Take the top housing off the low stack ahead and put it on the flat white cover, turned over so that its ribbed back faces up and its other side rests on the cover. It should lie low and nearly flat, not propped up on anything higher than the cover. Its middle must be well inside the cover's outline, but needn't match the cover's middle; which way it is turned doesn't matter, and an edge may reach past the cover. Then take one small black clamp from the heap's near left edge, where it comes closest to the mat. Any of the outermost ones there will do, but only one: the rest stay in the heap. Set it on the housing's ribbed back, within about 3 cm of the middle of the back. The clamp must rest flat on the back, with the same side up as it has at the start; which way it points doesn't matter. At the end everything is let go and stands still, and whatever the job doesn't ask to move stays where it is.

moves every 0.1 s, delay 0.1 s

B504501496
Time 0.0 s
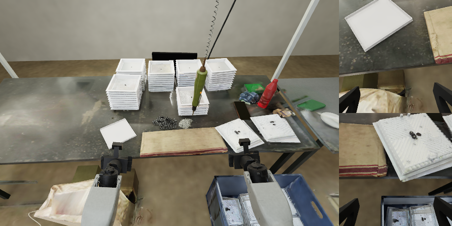C545 R588683366508560579599485501089e580653214 L438685360488562578599516502089e452652209 E500544

R499498501 B509502495
R499498501 B514504495
R499498501 B517505494
B519506494
B519506494
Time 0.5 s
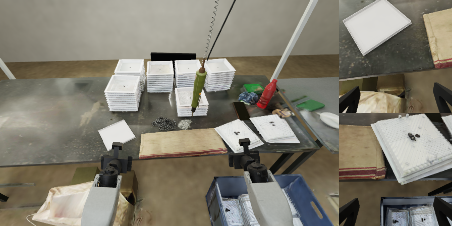C545 R588684367509560579599485500089e579653216 L438686363489562578599516501089e451653212 E500544

B519506493
B519506493
B519506493
B519506494
B519506494
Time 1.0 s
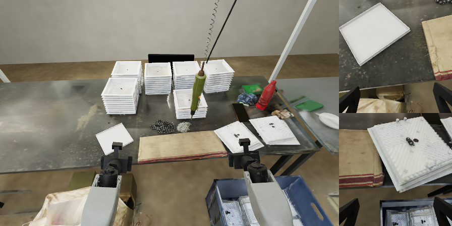C545 R588683364510560579599485499089e578653213 L439685361490562578599516501089e450652210 E500544

B519506494
B519506494
B519506493
B519506493
B519506493
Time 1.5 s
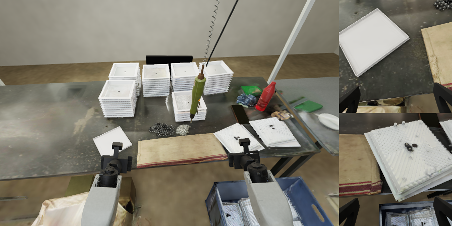C545 R589685364510560579599485500089e579655212 L439687360489562578599516501089e451655209 E500544

B519506494
B519506494
B519506494
B519506494
B519506494
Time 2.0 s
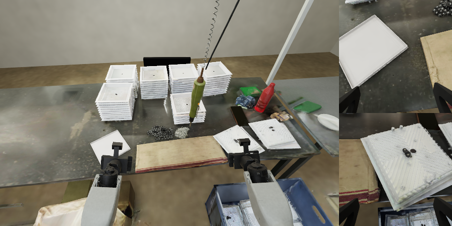C545 R587687363509560579599485500089e577657211 L437689359489562578599516501089e449656208 E500544

B519505494
B519505493
B519506493
B519506493
B519506494
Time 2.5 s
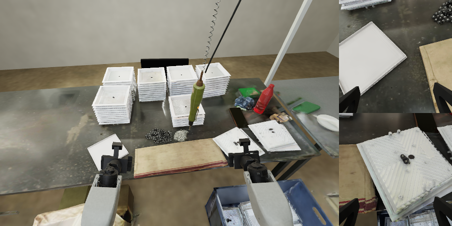C545 R590683361510560579599485499089e579653210 L440685358490562578599516500089e451653207 E500544

B520506494
B520506494
B519506494
B519506494
B519506494
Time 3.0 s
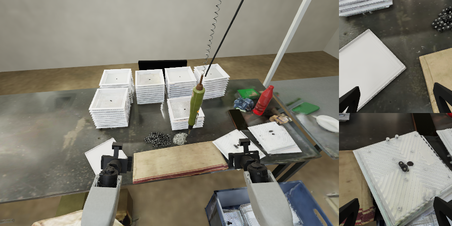C546 R587691361511560579599485498089e574660210 L437693360491562578599516499089e446660209 E500544

B519506493
B519506493
B519506494
B519506494
B519506494
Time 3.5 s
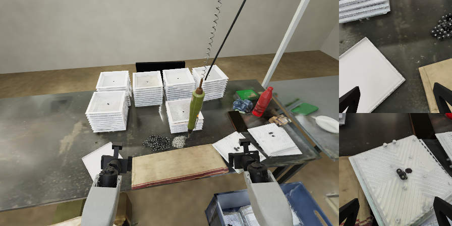C546 R587688361510560579599485499089e577657210 L438690358490562578599516500089e449657207 E500544

B519506494
B519506493
B519506493
B519506493
B519506494
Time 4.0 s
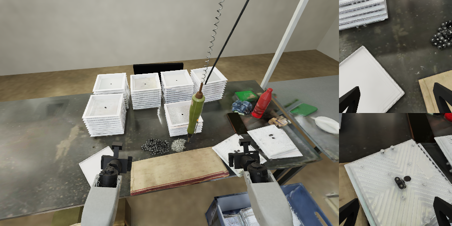C545 R588684365509560579599485500089e579653213 L439686360489562578599516502089e451653209 E500544

B519506494
B519506494
B519506494
B519506494
B519506493
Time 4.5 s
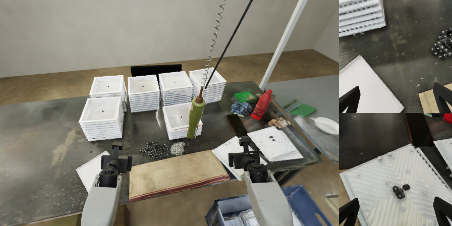C544 R590687369509560579599485501089e581657218 L440689364489562578599516502089e453657213 E500544

B519506493
B514505495
B510503498
B505502499
hold
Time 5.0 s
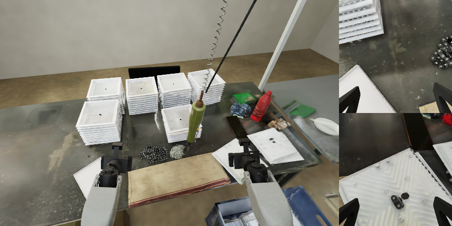C545 R590685365510560579599485500089e580654214 L441687361489562578599516501089e452654210 E500544

hold
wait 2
L505500501501499497500
L510500502503498495500
L518499504505496491500
L525499505506495488500
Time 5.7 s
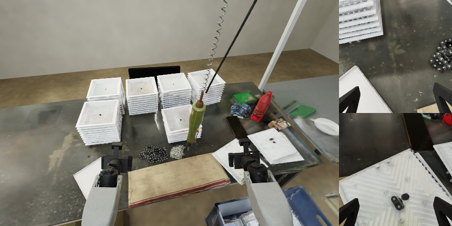C545 R590685365510560579599485500089e580654214 L442686362490561579599512503089e456654210 E500544

L532500505507495484493
L534500505508494483493
L533499505508493483493
L533501505508493484500e524498497
L534501505508493483494e516498497
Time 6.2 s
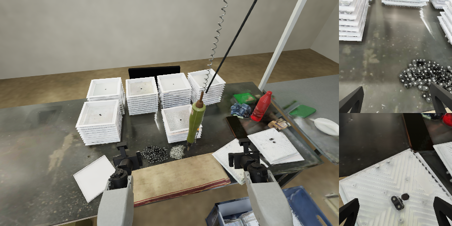C545 R590685365510560579599485500089e580654214 L456685365496551586598484513080e472654211 E500544

L531501504507495484500
L527501504507494485494
L531500505508493484500e516498499
L535500505508493483495e510499499
L533500505508495484500
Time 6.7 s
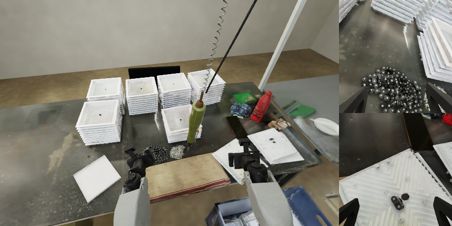C545 R590685365510560579599485500089e580654214 L473683369500538593587454519070e481653210 E500544

Re500500500 L512502502504496492494e500500500
L517501503504495490500e499500501
Re500500500 L512500503504498494500e489502501
L514501504504496491500
Re500500500 L509501503503497494500e493501502
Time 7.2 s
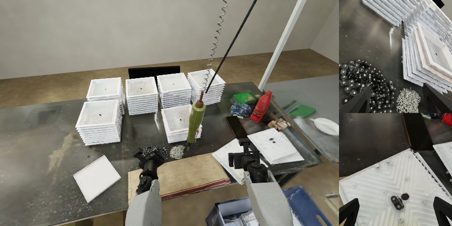C545 R590685365510560579599485500089e580654214 L482684370499530595576438520064e482653210 E500544

L520499504505496490500e496501503
Re500500500 L515497504504498494500e489502504
L512499505505496492500
Re500500500 L509498504504497494493e493501505
L518500505504496491493e497501507
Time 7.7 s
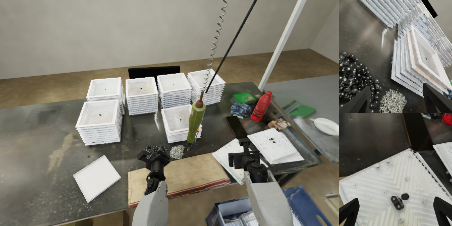C545 R590685365510560579599485500089e580654214 L489684371497524597565427520062e481653211 E500544

Re500500500 L514498504504498494500e491502507
L514498506505496491500
Re500500500 L510498504504497494500e495501507
L519500505504496491500e499500511
Re500500500 L515498505504498494500e492501510
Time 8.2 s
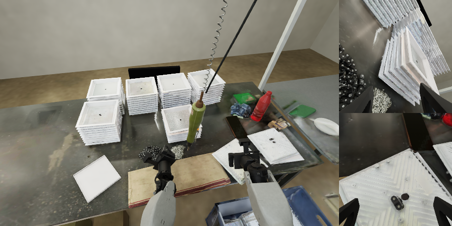C545 R590685365510560579599485500089e580654214 L497684372494517598553417517056e480653214 E500544

L512499507505495491500
Re500500500 L509498505504497494493e497500510
Re500500500 L507500503501499497493e487502509
L515498507503498494500
Re500500500 L503499508504496495500e497500513
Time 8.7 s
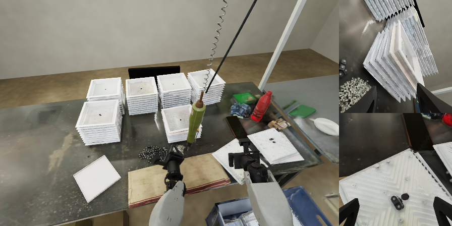C545 R590685365510560579599485500089e580654214 L506684373494513599543411515049e478653217 E500544

L516500510504495490500e507497518
Re500500500 L519497507504499494500e500499514
L516500512504495491500
Re500500500 L510499509504497494500e504497516
Re500500500 L507502505501498496500e493499513
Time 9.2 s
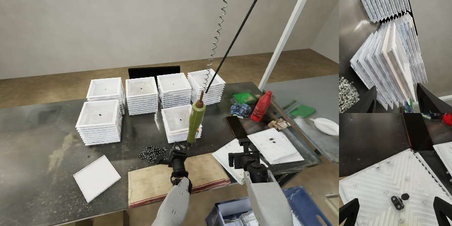C545 R590685365510560579599485500089e580654214 L510684378487507599528405510049e480652225 E500544

L516497509504498494500
L504499510504496495500
Re500500500 L503501507500497497494e499498513
L517496508503499495494e505496516
Re500500500 L509499508503499496500e502497515
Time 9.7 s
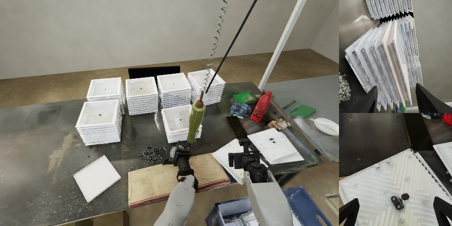C545 R590685365510560579599485500089e580654214 L516684380485504599520402507045e483651231 E500544

L504501513503496495500
Re500500500 L507498508503498497500e504496514
L512502508501497494500
L512498507503499496500
Re500500500 L504500506501498497500e502497510
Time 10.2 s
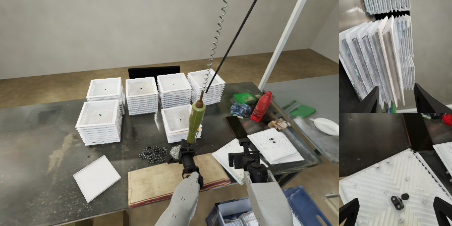C545 R590685365510560579599485500089e580654214 L520684384481500598512401502043e486649237 E500544

L507500505501499497500
Re500500500 L503498505e498498510
L501501506501498498500
Re500500500 L501500504e498498510
L504501504501498498500
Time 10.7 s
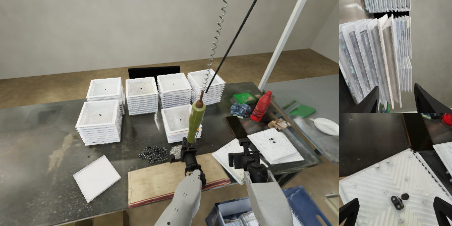C545 R590685365510560579599485500089e580654214 L522685386479499598507400501043e488647241 E500544

L507498505502499498500
L505499506502498497500
Re500500500 L505499504e500497509
L506500504500500498500e500497509
L504497506502500499500
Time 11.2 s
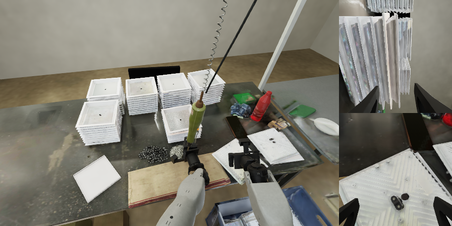C545 R590685365510560579599485500089e580654214 L526685387477499597502400499043e490646245 E500544

L499500506502498498500
L503501503
L506499501
L504498501
L501498501
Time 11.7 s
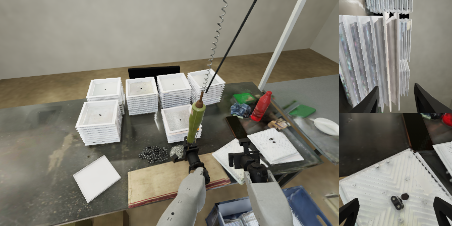C545 R590685365510560579599485500089e580654214 L525685388475497597501400497043e492644247 E500544

L501498501
L501498501
hold
Re500500500 L501499501500500500473e496501502
L500498510500500499473
L499497519500500499486
L497496525
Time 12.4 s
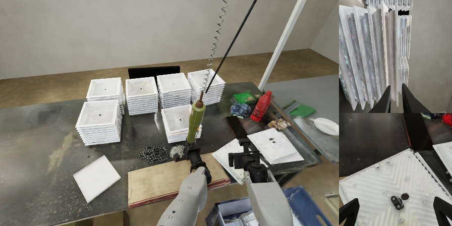C545 R590685365510560579599485500089e580654214 L527685390476497597500400497014e492643249 E500544

L499494525
L501496517500500499500
L502497512e499492516
L500499510e498493514
L498503509
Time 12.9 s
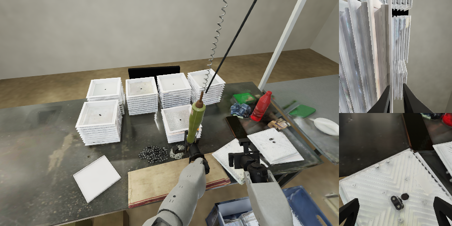C545 R590685365510560579599485500089e580654214 L527683399476497597498400497016e494639259 E500544

L494501507
L497500506
L498501506
L498501506
L498500507
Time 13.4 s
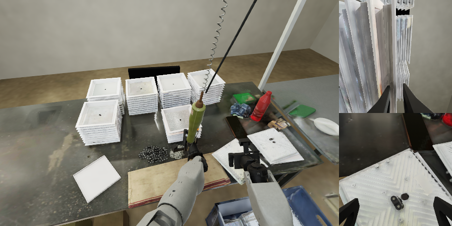C545 R590685365510560579599485500089e580654214 L525683402476497597500400497016e494637262 E500544

L499499507
L499501505500500499485
L499500502500500499485
hold
hold
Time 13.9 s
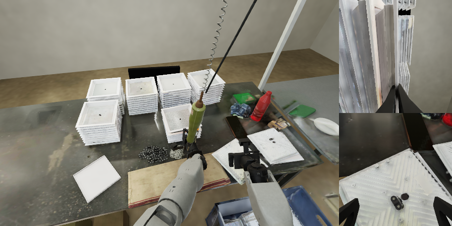C545 R590685365510560579599485500089e580654214 L525684405476498597498400497004e495635265 E500544

hold
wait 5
L500495500
L500490500
L498482499
L495479497
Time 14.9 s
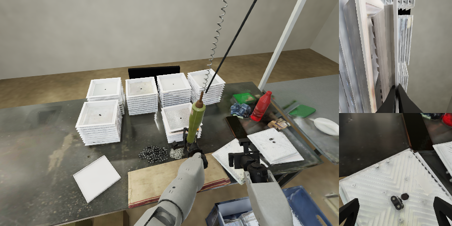C545 R590685365510560579599485500089e580654214 L525681405476499597497400498004e493636263 E500544

L483479491501499504497
L474483484499499507497
L465492478499499508497
L460499478499499508497
L461501478498499509497
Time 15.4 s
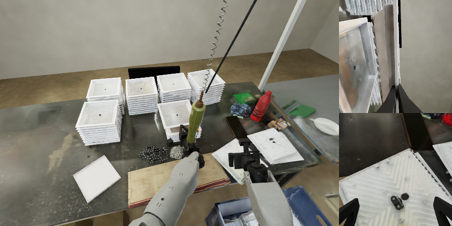C545 R590685365510560579599485500089e580654214 L517671399476498597504400499004e480644255 E500544

L474499486499500507497
L476496486500500507497e484509478
L474495483499499507497e486510473
L473491478500500508497
L473500474497501510497
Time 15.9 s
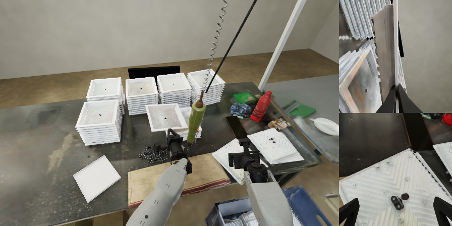C545 R590685365510560579599485500089e580654214 L503669392475497597517401501004e466649244 E500544

L464503474497499513497e473508468
L467500479498499511497e487508468
L473500476497499511497
L486503470495501513497
L488497480499501511497e493504475
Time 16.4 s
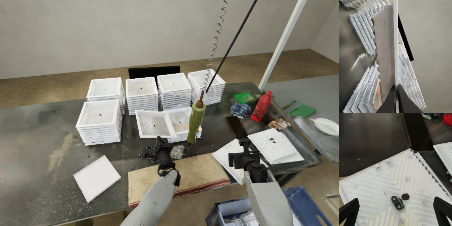C545 R590685365510560579599485500089e580654214 L489670381474499597533406508004e455652232 E500544

L477498483498499512497e498504473
L479501477495498515497
L494500468494502519497
L484500470494501520497e482500470
L475502471494499520497e485499467
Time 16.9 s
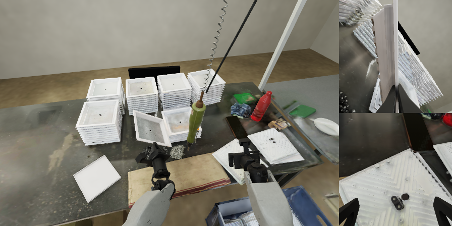C545 R591685365510560579599485500089e580654214 L484668369477499597560421513004e446653220 E500544

L477502470495498519497
L488504469494501518497
L484501471494500519497
L478499472494499520497
L479498473495500520497
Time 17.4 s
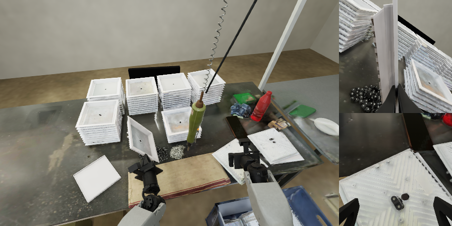C545 R590685365510560579599485500089e580654214 L476670355476503597580444521004e437651208 E500544

L481500474495501520497e484493473
L479502475494500520497e489494471
L480505474493499518497
L483506474493500518497
L480503478494501519497e489492475
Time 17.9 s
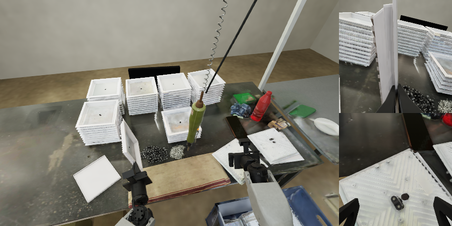C545 R590685365510560579599485500089e580654214 L465668344475504597594477526003e428648197 E500544

L475503481494500520497e495493474
L476503482494499519497
L483507481492500518497
L480506484493501519497e490491482
L474504487494500519497e494492481
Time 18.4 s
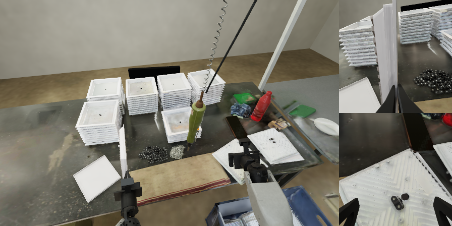C545 R590685365510560579599485500089e580654214 L458670335476508597597512523003e422643188 E500544

L473505488493499519497
L480508487492501518497
L477506491493502519497e486490491
L472504493493501520497e489491491
L472505493493500519497
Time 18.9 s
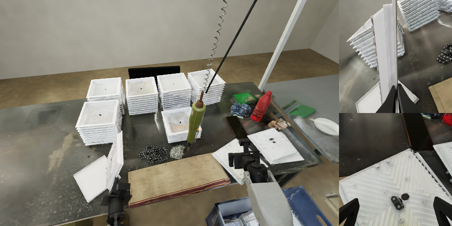C545 R590685365510560579599485500089e580654214 L444673329475513596585550515004e414638182 E500544

L479508492493501518497
L476507493493502519497
L473505495493501520497
L473506496493501520497e483489500
L476507496493502520497e485490501
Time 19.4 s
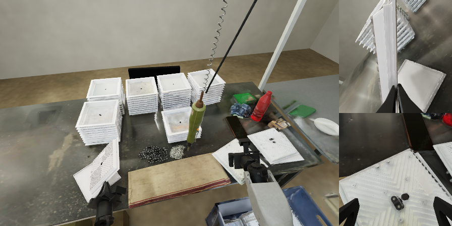C545 R590685365510560579599485500089e580654214 L434677326473519595566575504004e405632181 E500544

L477510496493502519497
L479511497493502519497
L478510500493503520497
L479511501493503519497
L485502505497502512497
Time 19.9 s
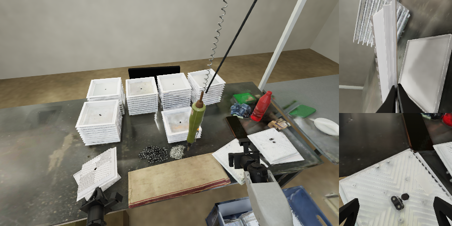C545 R590685365510560579599485500089e580654214 L425685323472526592539591487004e397627183 E500544

L488499506498502510497
L489501506497502511497
L489504504497502512497
L490502504499501509497
L491500504499501507497
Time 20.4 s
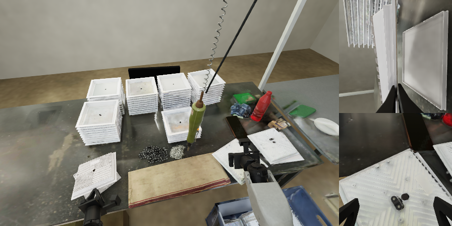C545 R590685365510560579599485500089e580654214 L421689323471529591523595477004e392623188 E500544

L491500505499501507497
L492499506499502508497e498499504
L493498505500501507497e501502501
L493499503500500505497
L494501502500500505497
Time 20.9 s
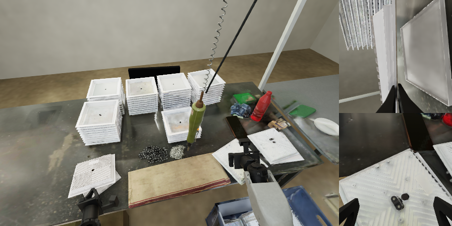C545 R590685365510560579599485500089e580654214 L419690324471530591513595473004e390622190 E500544

L495500502500500504497
L497496504
L497496503
L497495504
L497495503
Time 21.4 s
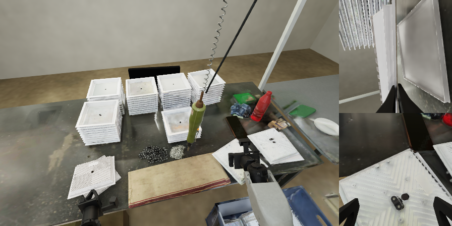C545 R590685365510560579599485500089e580654214 L418692324470531590510595470004e390623191 E500544

L497495503
L498496503
L498497502
L499498501
hold
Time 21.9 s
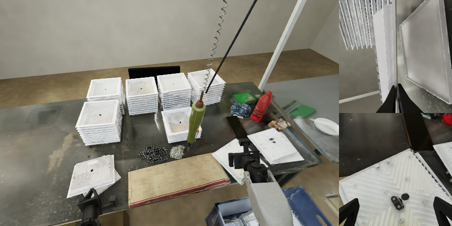C545 R590685365510560579599485500089e580654214 L418691324470530590510595472004e390623191 E500544

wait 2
L501504502
L502508504
L503511507
L504512507501500499497
L505511506e514513500
L506510505e514512498
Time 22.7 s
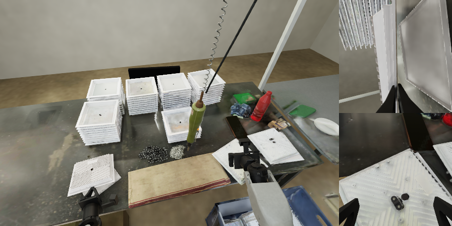C545 R590685365510560579599485500089e580654214 L416693327468528591508596473004e392625193 E500544

L505509502
L504506501499501499514
L502503502499501500511
L501502502498500499528
L501505501497500498519e504503498
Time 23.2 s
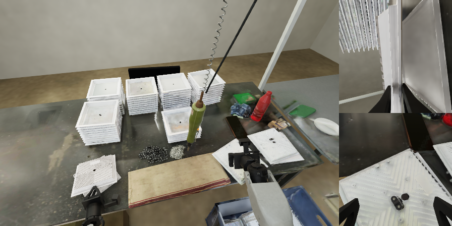C545 R590685365510560579599485500089e580654214 L418696328469528591508596473018e395628192 E500544

L501506501497500498532e505504497
L500505501497500499522
L504509499496501498533
L503509499496501498522
L502506501497500498528
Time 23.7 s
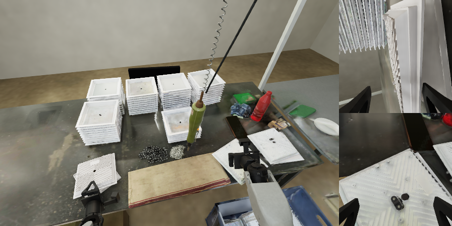C545 R590685365510560579599485500089e580654214 L417697330469531590509595470068e396628193 E500544

L502505502497500498517e505504499
L502505500498500498509e505504498
L502504498
L504506496
L503506497
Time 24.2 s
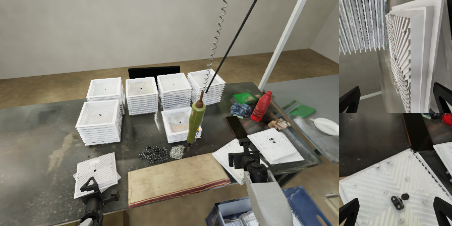C545 R590685365510560579599485500089e580654214 L416696332469532590509595469089e396629193 E500544

L503506497
L502504498
L502503498
L501502499
L501502499
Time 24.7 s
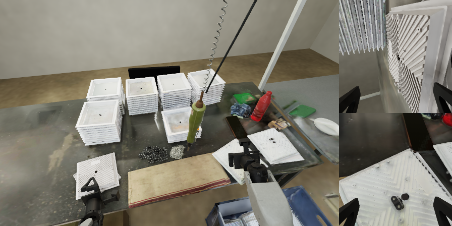C545 R590685365510560579599485500089e580654214 L417697331470533589510594469089e397629193 E500544

hold
L501500496
L502500492
L504499487
L505499482
L516495492493500499500
L526492503486500497500e497499509
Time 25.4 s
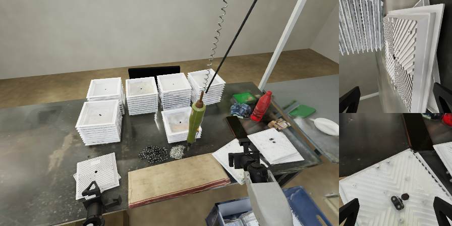C545 R590685365509560579599485500089e580654214 L420698326470536588512593466089e396629191 E500544

L532484517485501496500e496502522
L529474528489501496500
L520480523492501497500
L518486522491501497483
L521491525486500496483e507509534
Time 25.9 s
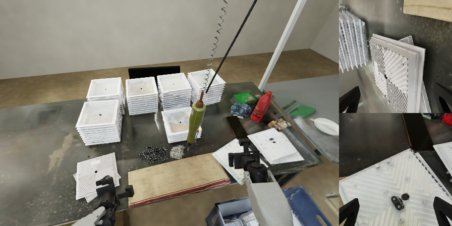C545 R590685365510560579599485500089e580654214 L435694331476559577518581444085e395629201 E500544

L518495519489500497492e512512523
L519490528492499497484
L521498528487499496483
L516500522489500497491
L515493532489500497484e517510538
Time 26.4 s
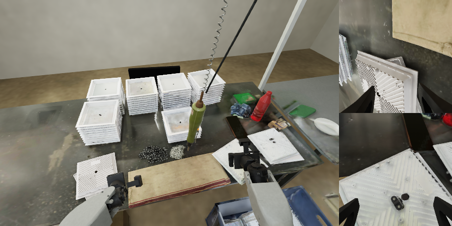C545 R590685365510560579599485500089e580654214 L444696337481577561522564426053e398632214 E500544

L519495535486500496484e524512543
L518496527492500496491
L521497526490500495484
L521500527486500496483
L516503521488500497491e525507532
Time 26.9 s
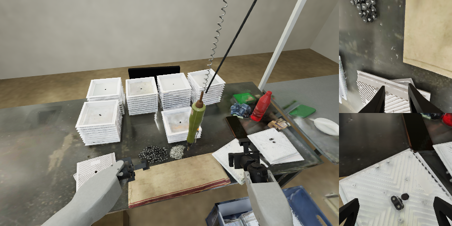C545 R590685365510560579599485500089e580654214 L451694349486587547525549417028e405635230 E500544

L519494532489500496500e533508538
L525496533486500495500
L521499523490500496500
L518501526491500496500e529501533
L519507523489500496500e535502533
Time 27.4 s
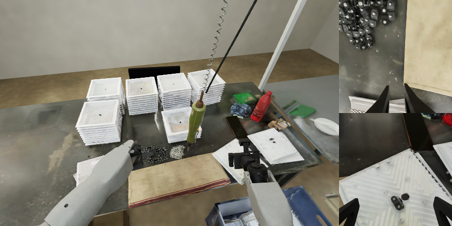C545 R590685365510560579599485500089e580654214 L461698359493597522527524407018e418637249 E500544

L517512521489500497500
L516505512494501498500
L511503511496500498500
L507506509496500498500
L505509509495500499500e521501512
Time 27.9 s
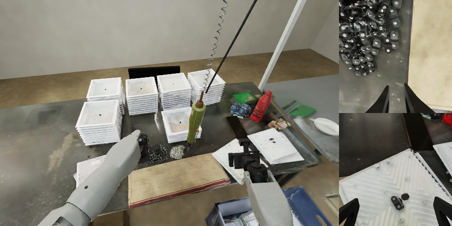C545 R590685365510560579599485500089e580654214 L468702364497600509527510404018e428637259 E500544

L506506507496500499500e520502510
L509505506497500499500
L507502504
L504502505498500499500
L503503505
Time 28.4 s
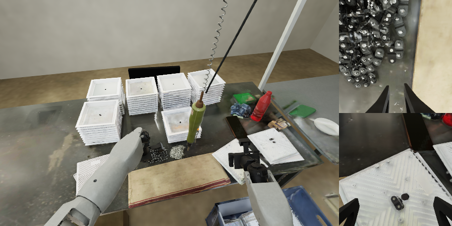C545 R590685365510560579599485500089e580654214 L469706367499600503528503404018e435637264 E500544

L503504506498499499500
L504503505498500499500
L504500504
L501498503
L500498501
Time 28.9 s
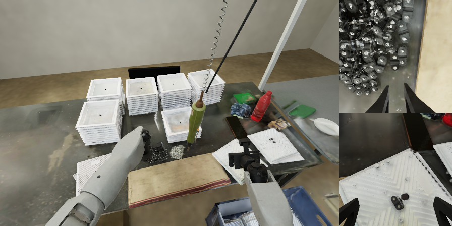C545 R590685365510560579599485500089e580654214 L471708368500600500528500404018e438636267 E500544

L500499501
hold
L500502501
L500505501500499500500
L500506500
L501506500
L501507500500499500500
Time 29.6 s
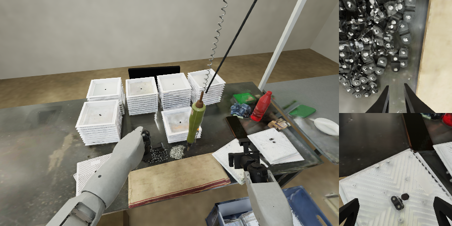C545 R590685365510560579599485500089e580654214 L471709368500600499528499404018e439636267 E500544

L501507499
L502507499
L501507500
L501507500500499500500
L502506500e510503499
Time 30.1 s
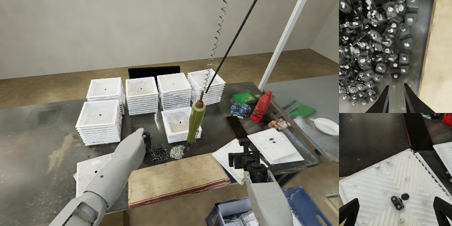C545 R590685365510560579599485500089e580654214 L471712368500600499529499404018e440636267 E500544

L504505501
L507505501
L509504500
L507503500
L506502500
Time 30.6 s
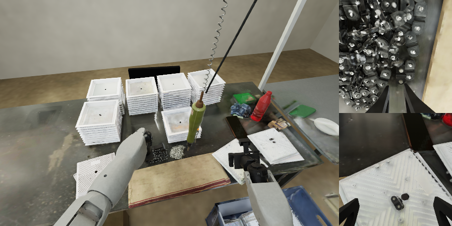C545 R590685365510560579599485500089e580654214 L472713370500600500530500405018e444637268 E500544

L505503499
L504502499
L503502499
L501502499
L500503499
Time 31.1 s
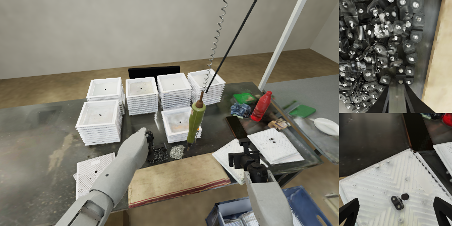C545 R590685365510560579599485500089e580654214 L474713370500600500530500405018e445637268 E500544

L500503498
L500503498
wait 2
L498497499
L495494497
L493495496
L491498496
L490501495
L492502494
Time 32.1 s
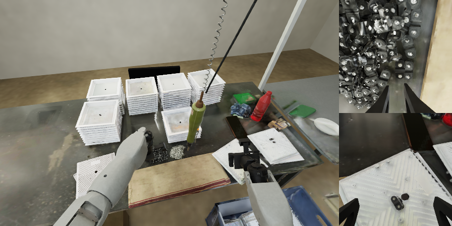C545 R590685365510560579599485500089e580654214 L473712370500600500529500404018e443637268 E500544

L495503496
L497504498
L498503499
Le504502498
Le504502498
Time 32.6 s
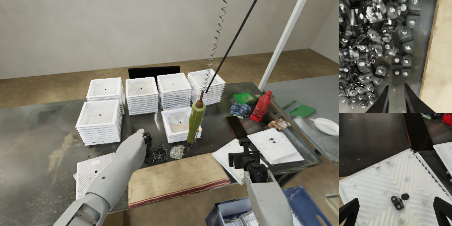C545 R590685365510560579599485500089e580654214 L471713369499600500529500404018e442637266 E500544

hold
L502500498
L501500498
hold
hold
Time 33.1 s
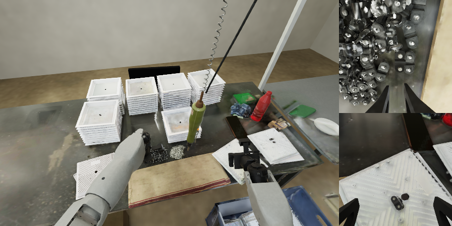C545 R590685365510560579599485500089e580654214 L470713369500600500530500405018e443638266 E500544

hold
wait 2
L503500501
L506500502
L506499503
L506499503
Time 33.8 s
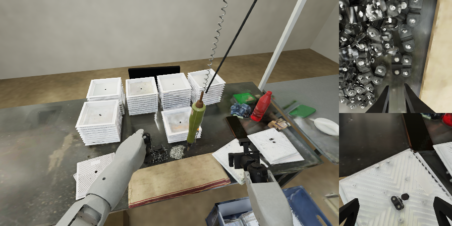C545 R590685365510560579599485500089e580654214 L471713368500600500530500405018e443638266 E500544

L506500503
L505500503
L504499502
L502498503
L501499502
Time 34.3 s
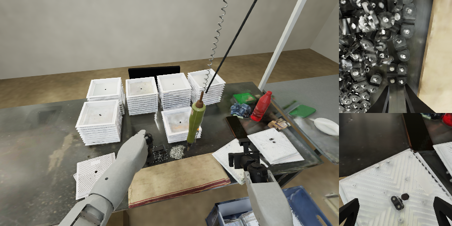C545 R590685365510560579599485500089e580654214 L473714368500600499529499404018e445638266 E500544

L500498502
L500498503
L500499502
L500499502
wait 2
L502500501500499500500
L504500503
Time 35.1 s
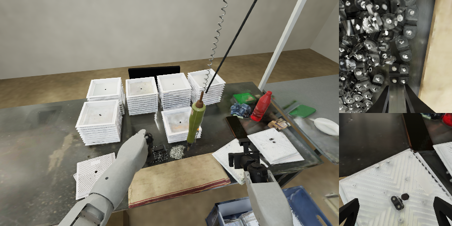C545 R590685365510560579599485500089e580654214 L473714368500600499530499404018e445638267 E500544

L506500504
L507499503
L507499503
L507500502
L504501501
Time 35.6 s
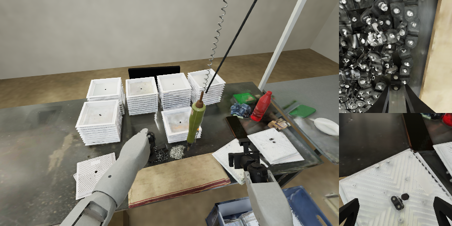C545 R590685365510560579599485500089e580654214 L476714370500600499530499405018e447637268 E500544

hold
hold
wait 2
L499500500500500500491
L499500500500500500491
L499500500500500500495
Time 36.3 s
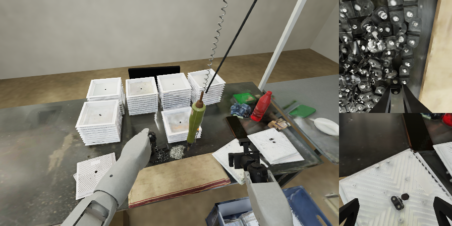C545 R590685365510560579599485500089e580654214 L477714370500600499530499405012e448637268 E500544

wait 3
L499496500
L499492500
L495485499
L489481497
L477480495
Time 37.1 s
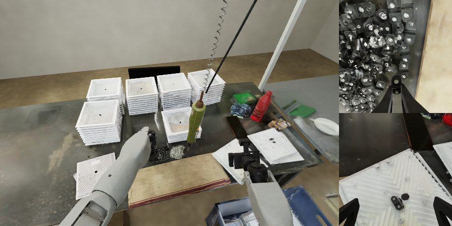C545 R590685365510560579599485500089e580654214 L477710370501600499530499405010e446637268 E500544

L468482494
L465486491
L463489490
L464489489
L467489490
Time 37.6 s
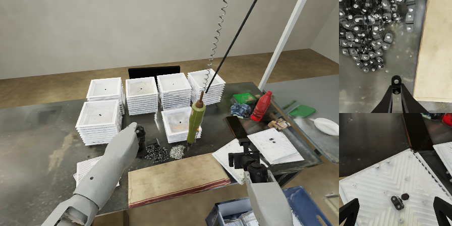C545 R590685365510560579599485500089e580654214 L463700368500600500530500405010e434636264 E500544

L465491490
L463494489
L465497489
L464499489
L464499489
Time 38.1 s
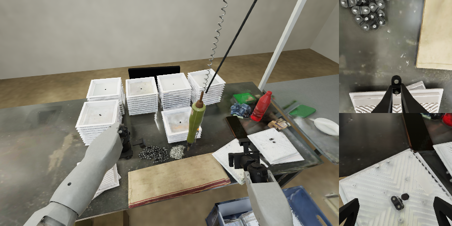C545 R590685365510560579599485500089e580654214 L447696364500600500530500405010e422634259 E500544

L464500488e471492488
L462500488e470490488
L458499490
L461500490
L464503489
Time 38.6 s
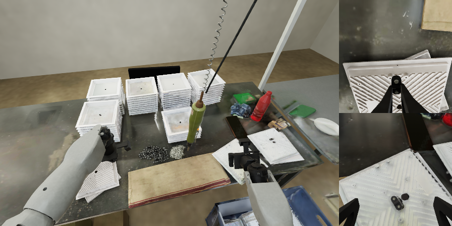C545 R590685365510560579599485500089e580654214 L429695360500600500530500405010e411631253 E500544

L467505489
L470506490e481492490
L478505492e484492493
L478504494
L482504496
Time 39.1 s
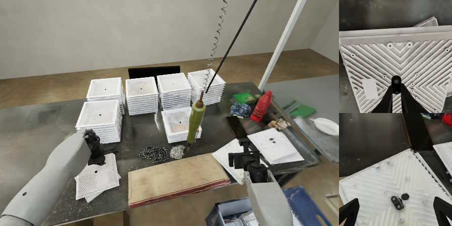C545 R590685365510560579599485500089e580654214 L416695356500600500530500405010e403628249 E500544

L487506494
L489506494
L490505495
L491503497
L493502497
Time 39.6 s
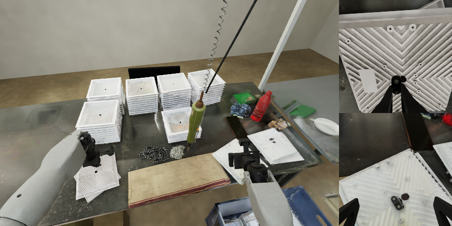C545 R590685365510560579599485500089e580654214 L411697355500600500530500405010e402627248 E500544

L493503497
L492504496
L492504496e493496497
L495503497e494496497
L495501498
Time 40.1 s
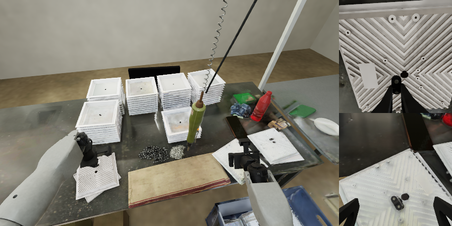C545 R590685365510560579599485500089e580654214 L408698354501600500530500405010e400626247 E500544

L497500499
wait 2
L502503500
L503506501
L502506502
L503507502501501500500
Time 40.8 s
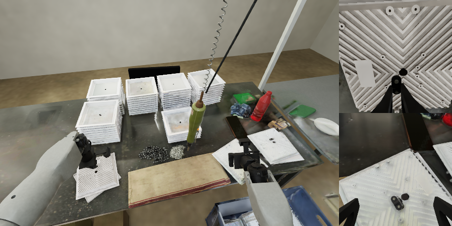C545 R590685365510560579599485500089e580654214 L407699353500600500531500405010e400626247 E500544

L504507502
L503507500
L503507500
L503507501
L502507501
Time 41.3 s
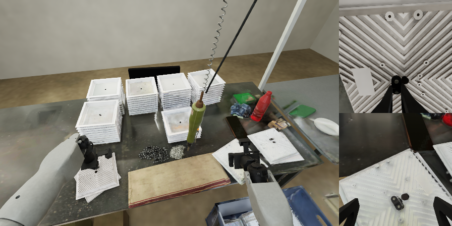C545 R590685365510560579599485500089e580654214 L408702354500600501530500405010e401627247 E500544

L502506500
L501504501
L501504501
L501506501
L500500500
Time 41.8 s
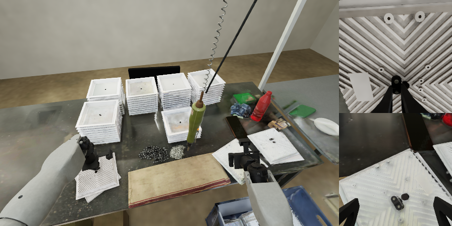C545 R590685365510560579599485500089e580654214 L409704354500600500530500405010e402628248 E500544

L500500500
hold
hold
L500500500500500500510
L500500500500500500510
L500501500500500500508
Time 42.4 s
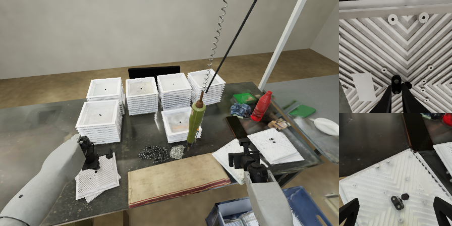C545 R590685365510560579599485500089e580654214 L408704355500600501530501405015e402628248 E500544

hold
hold
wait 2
L500495500500500500505
L500490500500500500505
L500482499500500500508
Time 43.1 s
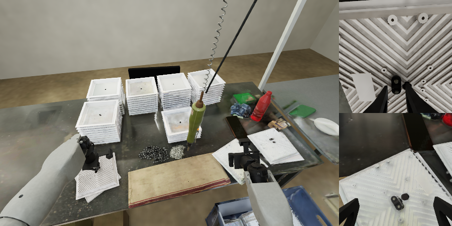C545 R590685365510560579599485500089e580654214 L409704355500600501530501405022e402628248 E500544

L498477498500500500506
L494471493
L491467487
L491472486
L492480488
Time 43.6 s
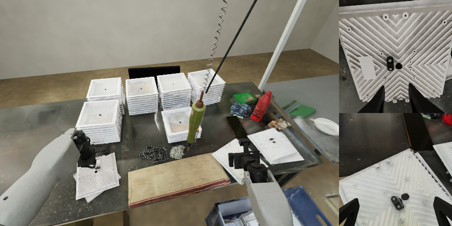C545 R590685365510560579599485500089e580654214 L408690352500600501529501404029e396624245 E500544

L497491493
L500498496e494495498
Le496496500
hold
L499498501
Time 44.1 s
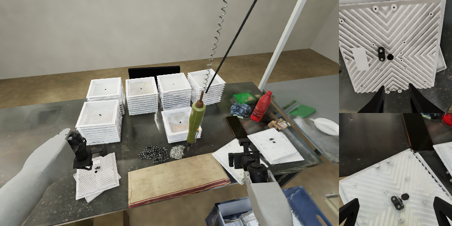C545 R590685365510560579599485500089e580654214 L408688348501600499529499404029e392621242 E500544

L498498501
hold
hold
hold
hold
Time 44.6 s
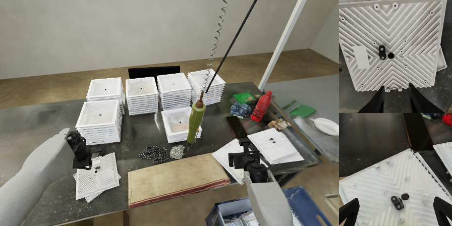C545 R590685365510560579599485500089e580654214 L407688349501600500529500404029e392621242 E500544

hold
hold
hold
hold
hold
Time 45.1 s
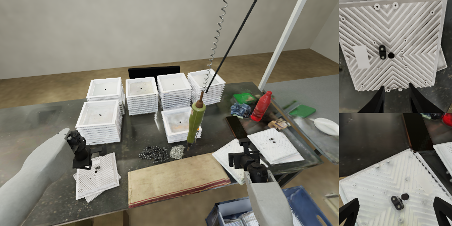C545 R590685365510560579599485500089e580654214 L407688349500600500529500404029e392621242 E500544

hold
hold
hold
hold
hold
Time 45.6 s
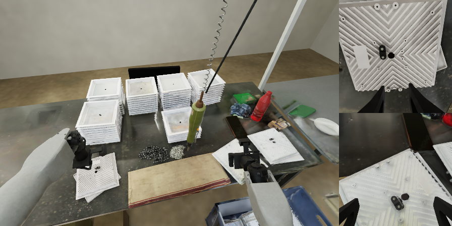C545 R590685365510560579599485500089e580654214 L407688349500600500529500404029e392621242 E500544

done
